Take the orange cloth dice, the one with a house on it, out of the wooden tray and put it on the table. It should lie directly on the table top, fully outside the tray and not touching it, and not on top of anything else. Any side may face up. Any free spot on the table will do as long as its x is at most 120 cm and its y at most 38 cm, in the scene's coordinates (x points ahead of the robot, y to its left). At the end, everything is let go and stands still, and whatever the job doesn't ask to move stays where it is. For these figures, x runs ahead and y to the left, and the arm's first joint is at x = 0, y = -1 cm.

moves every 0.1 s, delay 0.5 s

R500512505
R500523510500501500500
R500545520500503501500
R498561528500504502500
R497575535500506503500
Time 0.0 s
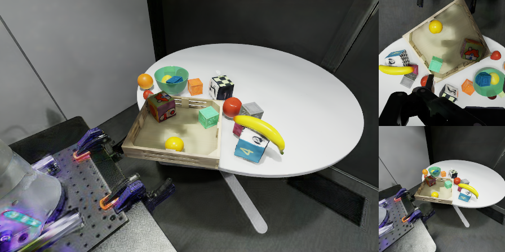C545 R471507358508600501426505567089e385441267

R497582538500507503500
R497585539500508503500
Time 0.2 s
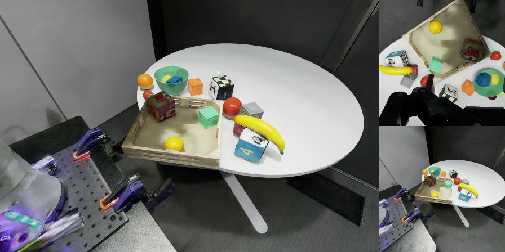C545 R471508358508600501426505567089e385441268

R497585539500509504500
R497585538500509504500
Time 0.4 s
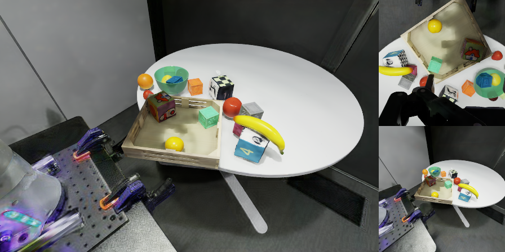C545 R472514360508600501426506567089e386440269

R498585538500510504500
R498586536500509504500
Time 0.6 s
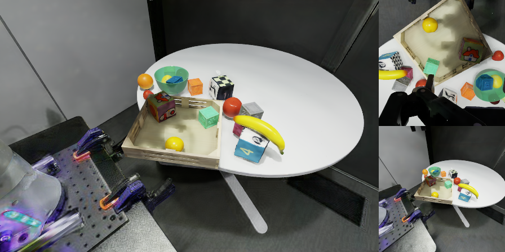C545 R471525365507600500427505569089e390438274

R499587534500509504500
R501581528500507503500
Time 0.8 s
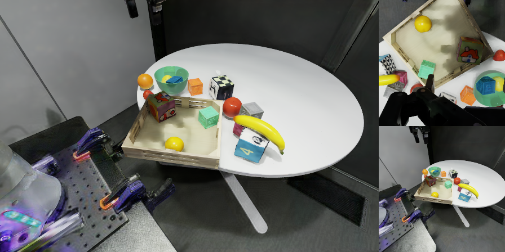C545 R471538370507600500430505571089e395436280

R503574524500506502500
R504558518500504501500
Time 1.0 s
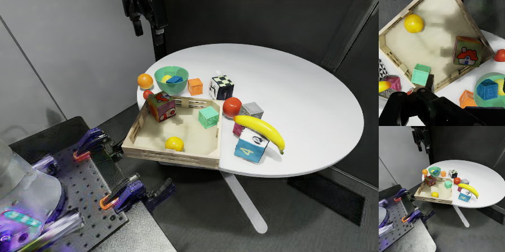C545 R471551375505600499433504574089e402435288

R505544514500503500500
R505525511
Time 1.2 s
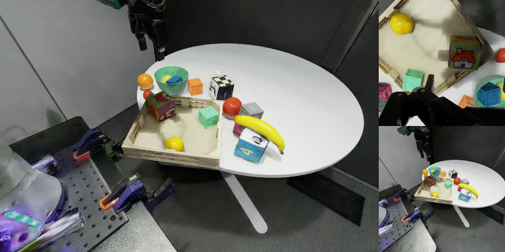C545 R470563380503600500436502577089e410436296

R505511508
R505501506
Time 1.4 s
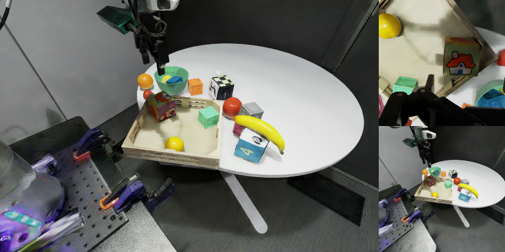C545 R469576383501600500438501579089e418438305

R505498504
R505497503
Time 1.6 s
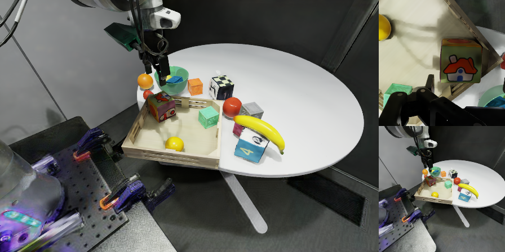C545 R469585384500600500440500580089e424440311

R504498502
R503498502
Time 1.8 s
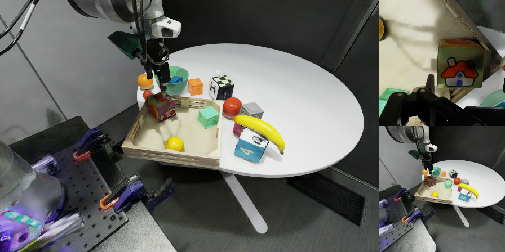C545 R469590385499600500440500580089e427442314

R502499501
hold
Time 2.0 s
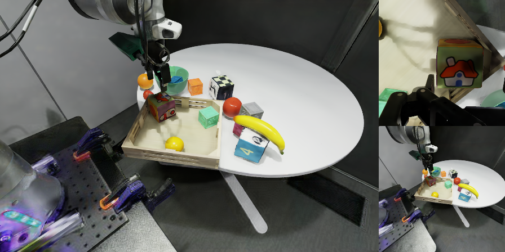C545 R469590386499600500440500580089e428443315

hold
hold
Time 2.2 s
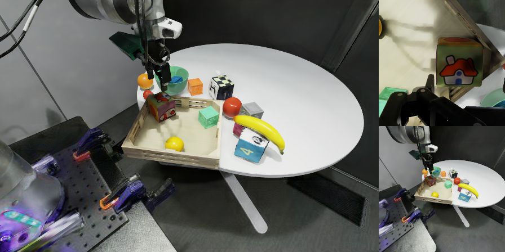C545 R470590386500600500440500580089e428443315

hold
R501511500
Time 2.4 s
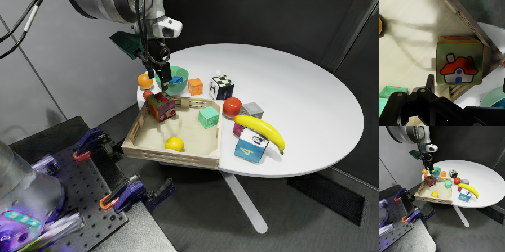C545 R470590387501600500441500580089e428443315

R503521500
R503533502
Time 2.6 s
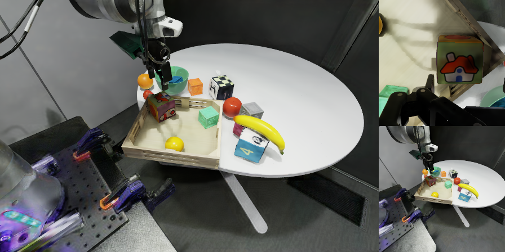C545 R470590387501600500441501581089e428443315

R503542503
R502545504
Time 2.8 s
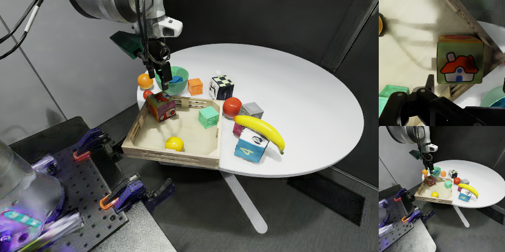C545 R470590387501600500441501581089e428443315

R501546504
R501542504
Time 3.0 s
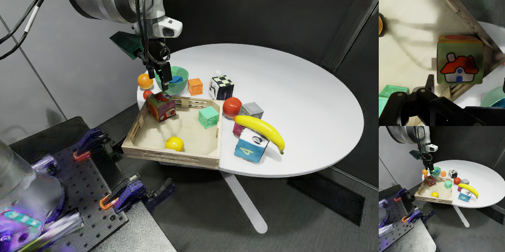C545 R470590387501600500441501581089e428443316

R502538504
R501523503500500501460
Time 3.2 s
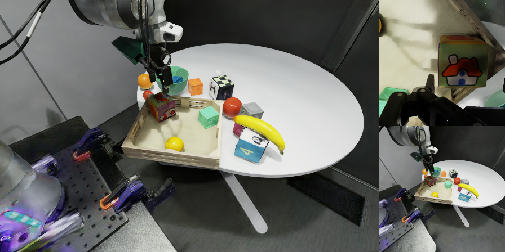C545 R471595386501600499441501581089e431445318

R500510501500500501460
R500502501500500500460
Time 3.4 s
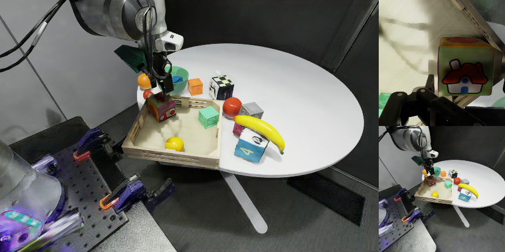C545 R471601386501600499441501580089e434448322

R500498501501500500460
R500498500501500500460
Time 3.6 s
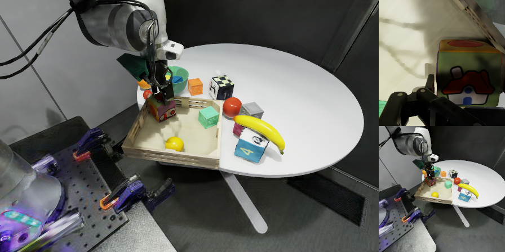C545 R471607386501600499441501580089e437451326

R500498500501500500460
R500498500501500500460
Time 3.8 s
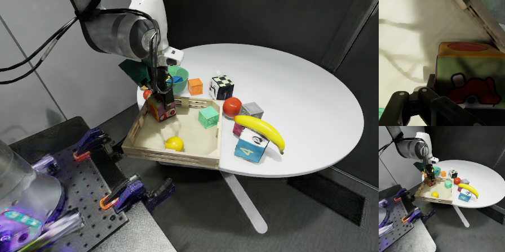C545 R471611386500600499441501581081e439453328

hold
hold
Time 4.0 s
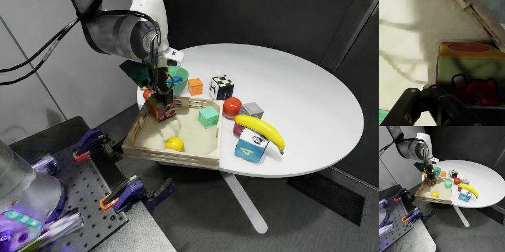C545 R471612386500600499441501581069e439454329

hold
hold
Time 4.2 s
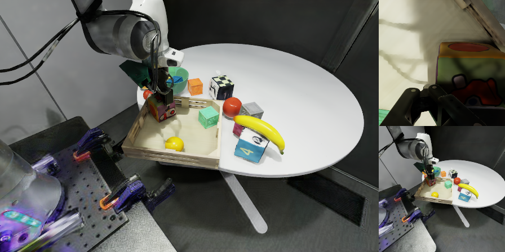C545 R471612386500600499441501580069e439454329

R499499499
R499499499
R499499498
R499499498
R499499499
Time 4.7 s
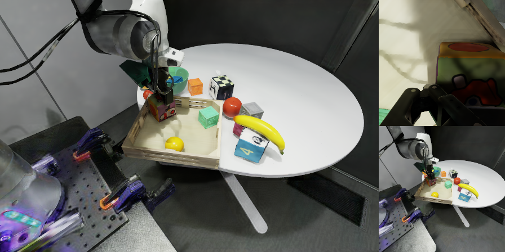C545 R471611387500600499441501581069e439454329

R498499499
R498499499
R498499500
R499499500
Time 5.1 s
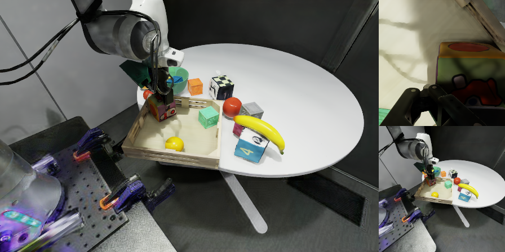C545 R471611387500600500441501581069e439454329

hold
hold
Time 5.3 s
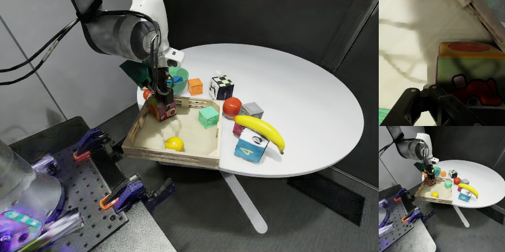C545 R471611387500600500441501581069e439454328

R500487500
R500474500
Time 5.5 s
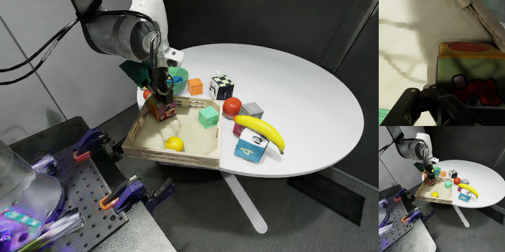C545 R471611386500600500441500581069e439454328

R500451499
R500431498
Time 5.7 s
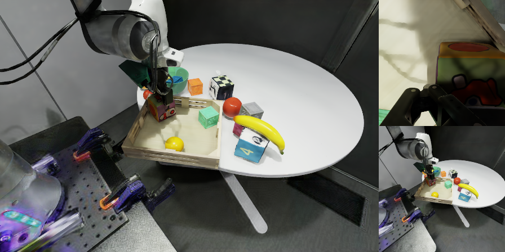C545 R471611386500600500441500581069e439453328

R508416496
R514408493
R533418487
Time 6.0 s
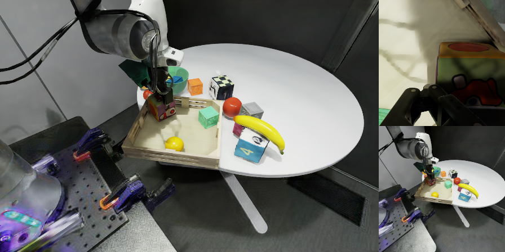C545 R471610387500600500441500581069e439453327

R549431481
R567456479
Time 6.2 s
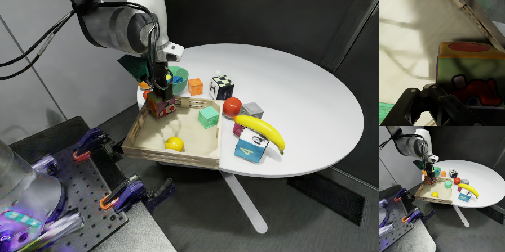C545 R471605387500600500441500581069e436450324

R579477479
R586494481
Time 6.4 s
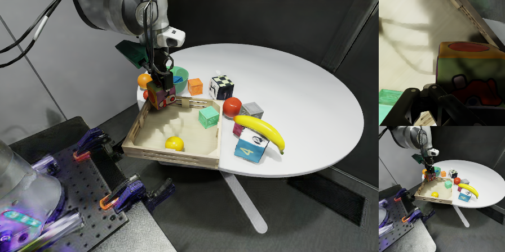C545 R473593387500600501441500581069e431445317

R588503483499499503490
R590508486498499503490
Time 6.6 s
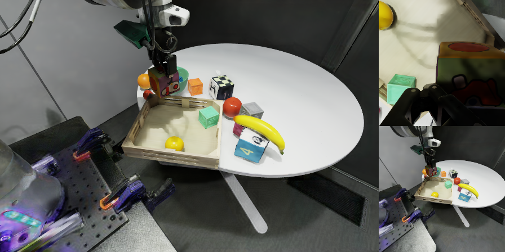C545 R477580386502600501441500581069e425440310

R591510488498499503490
R592510489498499503490
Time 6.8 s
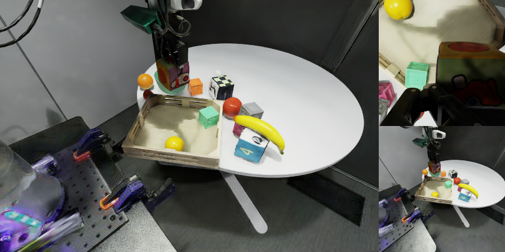C545 R487572382503600501441501581069e423439306

R593510489499499503490
R594510489499499503490
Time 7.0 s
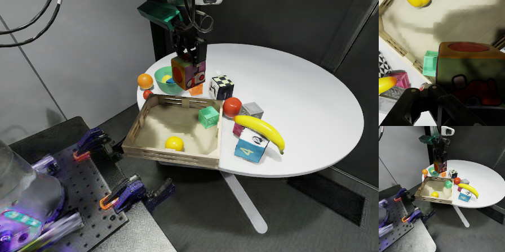C545 R500569377503600501441501581069e427440306

R595510489499499503490
R595511489499499503490
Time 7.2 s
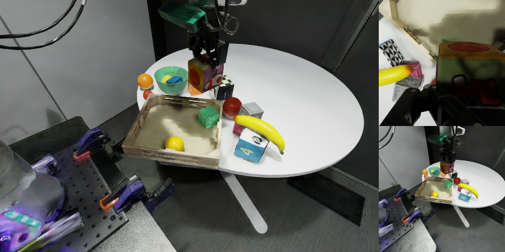C545 R512569373503600501441501581069e432442307

R596512489499499503490
R596517489499498502490
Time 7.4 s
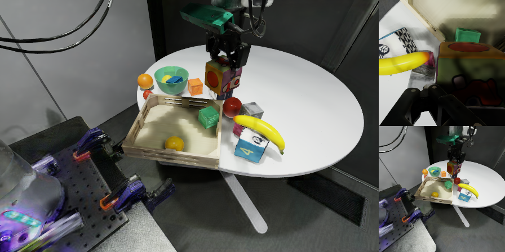C545 R525569370504600501441501581069e439445309

R596522489
R588541491
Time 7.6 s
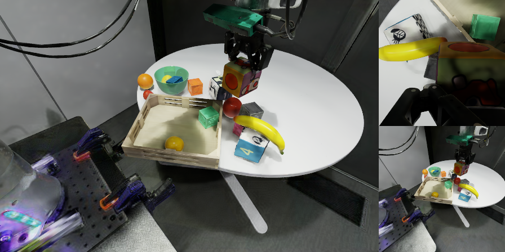C545 R538569367504600501441501581069e446449310

R581558493
R561578499
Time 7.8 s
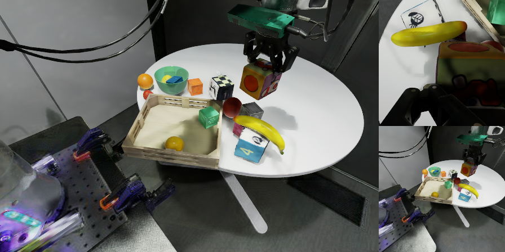C545 R551568364504600501441501581069e453454311

R544590503
R526590507
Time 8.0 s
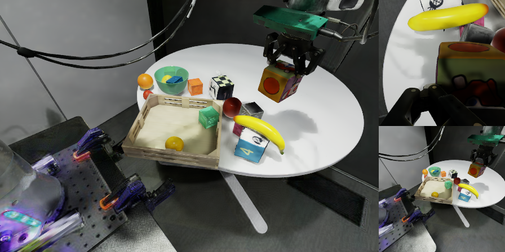C545 R564568361504600501441501581069e460460312

R516583509
R512567509
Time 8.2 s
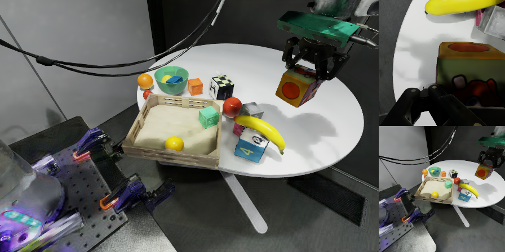C545 R576571358504600501441501581069e468469313

R511555509
R510541509
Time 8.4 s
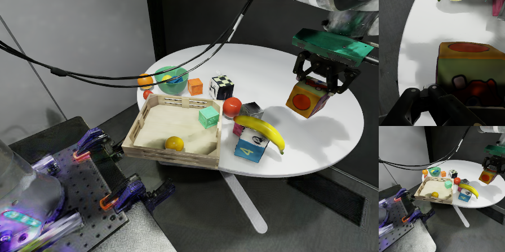C545 R585581356503600501441501581069e475480314

R508532508
R507522508
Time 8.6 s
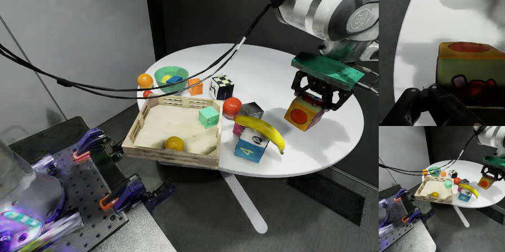C545 R587594355501600501441500581069e479490315

R506516508
R505513507
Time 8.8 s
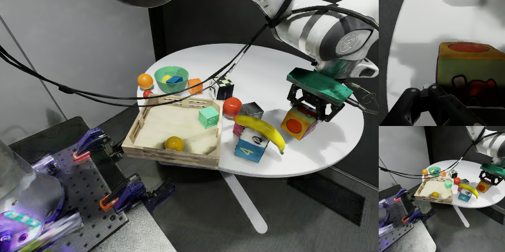C545 R588603356500600500441500581069e481497315

R503512507
R502512506
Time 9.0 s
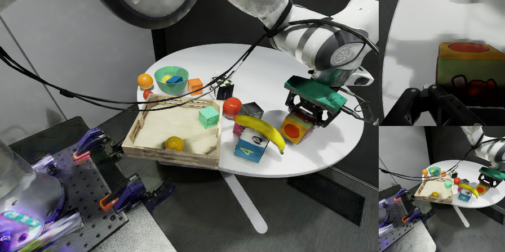C545 R588608356500600501441500581069e482501316

R501513506
R501512505
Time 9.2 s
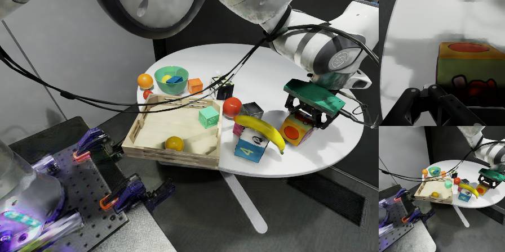C545 R589610356501600501441500581069e482503316

R502509503
R502504501
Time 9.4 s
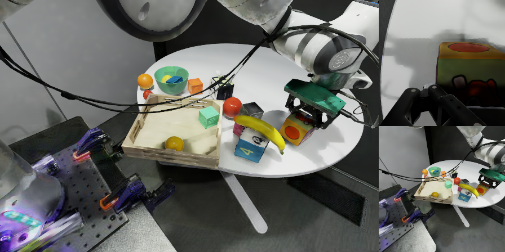C545 R590610356501600501441500581069e483504316

R502501500
hold
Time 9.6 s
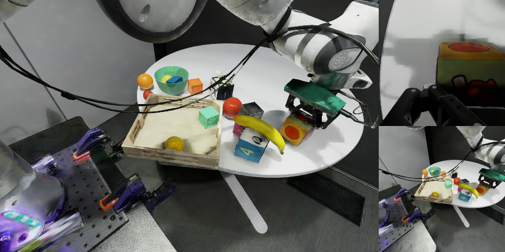C545 R590610357501600501441500581069e483504316

R500500498
R499500498
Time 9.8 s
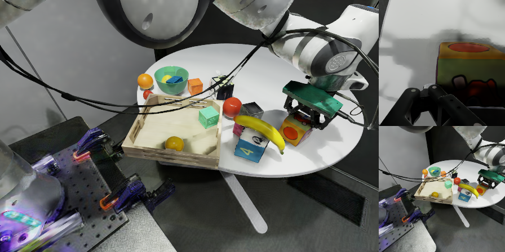C545 R589612358501600501440500580069e483506317

R499500498
R498500498
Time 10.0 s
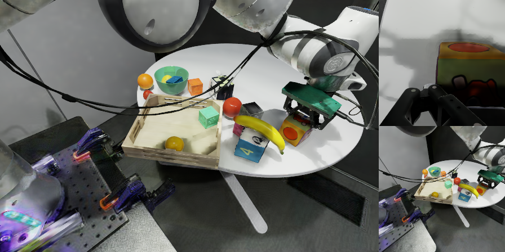C545 R590613358502600500440501580069e483507317

R498500499
R498500499
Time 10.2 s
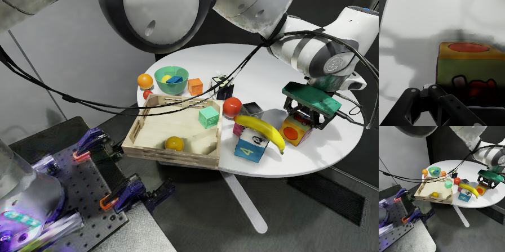C545 R590613358502600500440501580069e483508317

R498500499
R498500499
R498500499
R498500499
R498500499
R498500499
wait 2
R499499499500501501520
R499498499500501501520
R499497499500501501520
R499495500500500500513
R499482501
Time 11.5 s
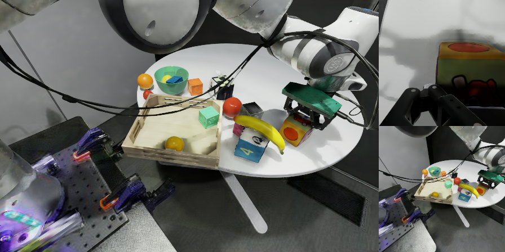C545 R590613358502600500440501580069e483508317

R499470501
R499450501
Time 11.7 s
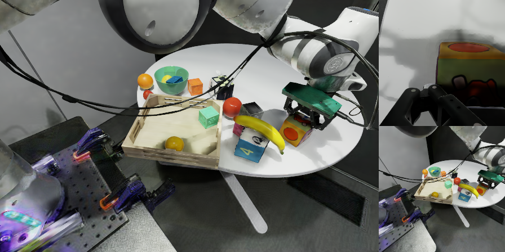C545 R590613358502600500440501580072e483508317

R498435501
R495432500
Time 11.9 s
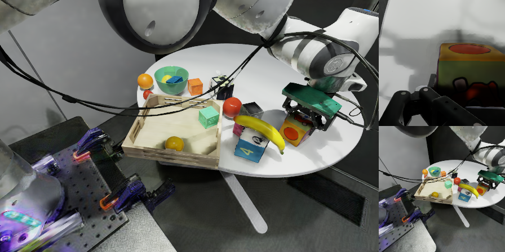C545 R590613357502600500440501580086e483508317

R494435499
R493456498
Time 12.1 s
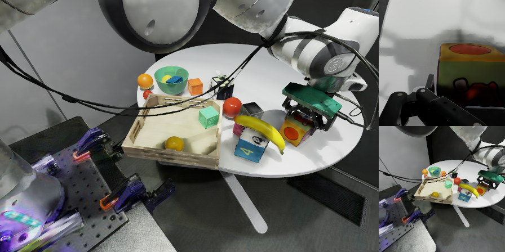C545 R590612357502600500440501580089e483507317

R493476498
R493492498
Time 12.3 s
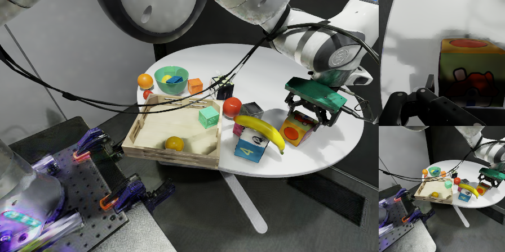C545 R591606358503600501440501580089e482504317

R494499499
R497499500
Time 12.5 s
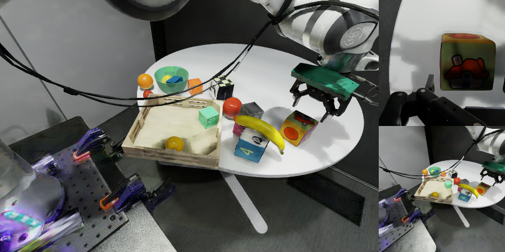C545 R592596358503600501440501580089e481498317

R499496501
R501495501
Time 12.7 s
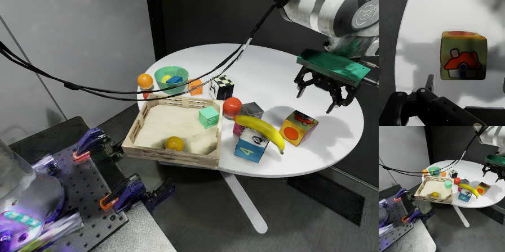C545 R592589358503600501440501580089e480494316

R501495501
R500497501
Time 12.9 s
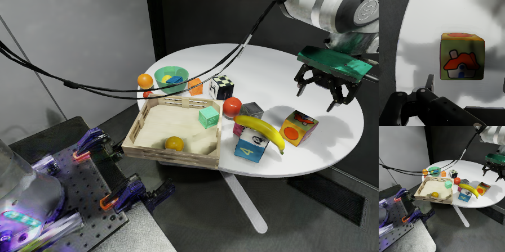C545 R591588358502600500440501580089e480493316

hold
hold
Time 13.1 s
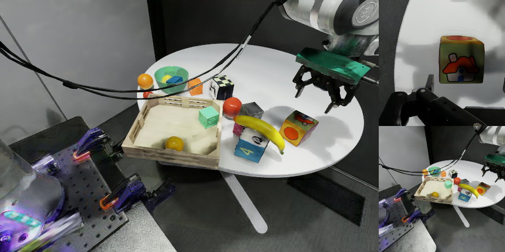C545 R590589357502600500440501580089e480492316

hold
hold
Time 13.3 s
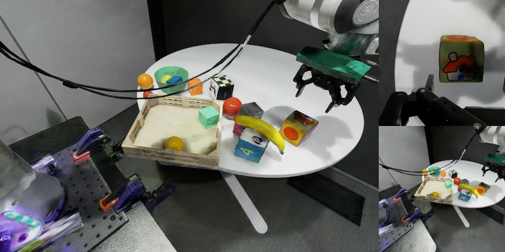C545 R590588358502600500440501580089e480492316

hold
hold
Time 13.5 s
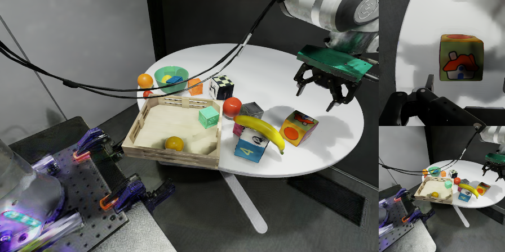C545 R590588358502600500440501580089e479492316

hold
hold
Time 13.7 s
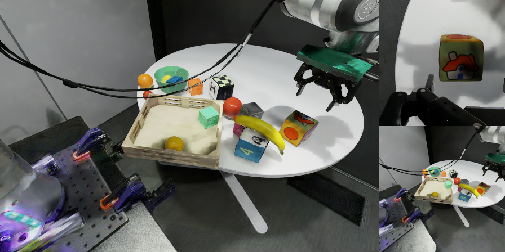C545 R590588358502600500440501580089e479492316

hold
hold
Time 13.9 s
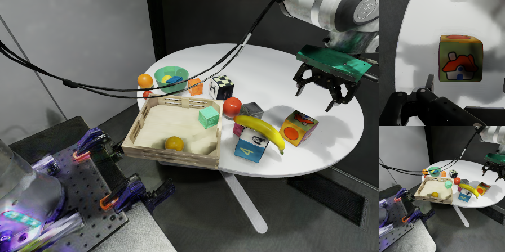C545 R590588358502600500440501580089e479492316

hold
hold
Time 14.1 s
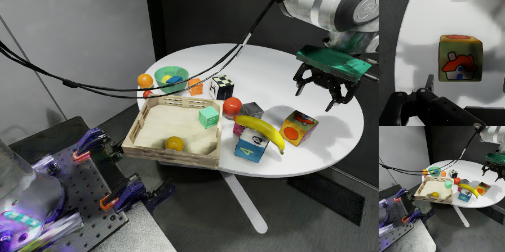C545 R590588358502600500440501580089e479492316

hold
hold
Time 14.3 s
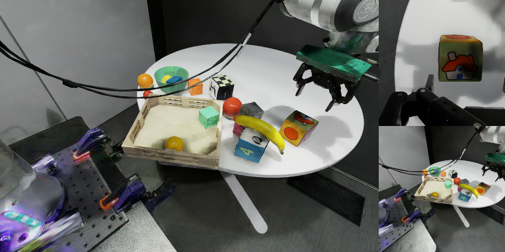C545 R590588358502600500440501580089e479492316

hold
hold
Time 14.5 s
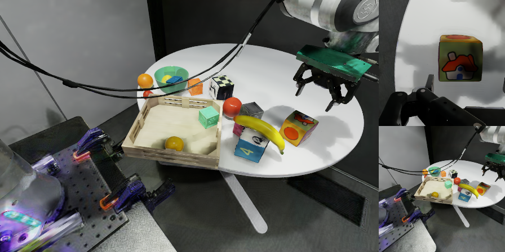C545 R590588358502600500440501580089e479492316

hold
hold
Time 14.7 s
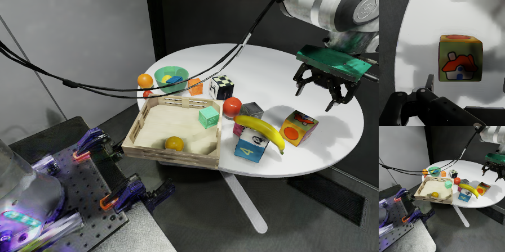C545 R590588358502600500440501580089e479492316

done
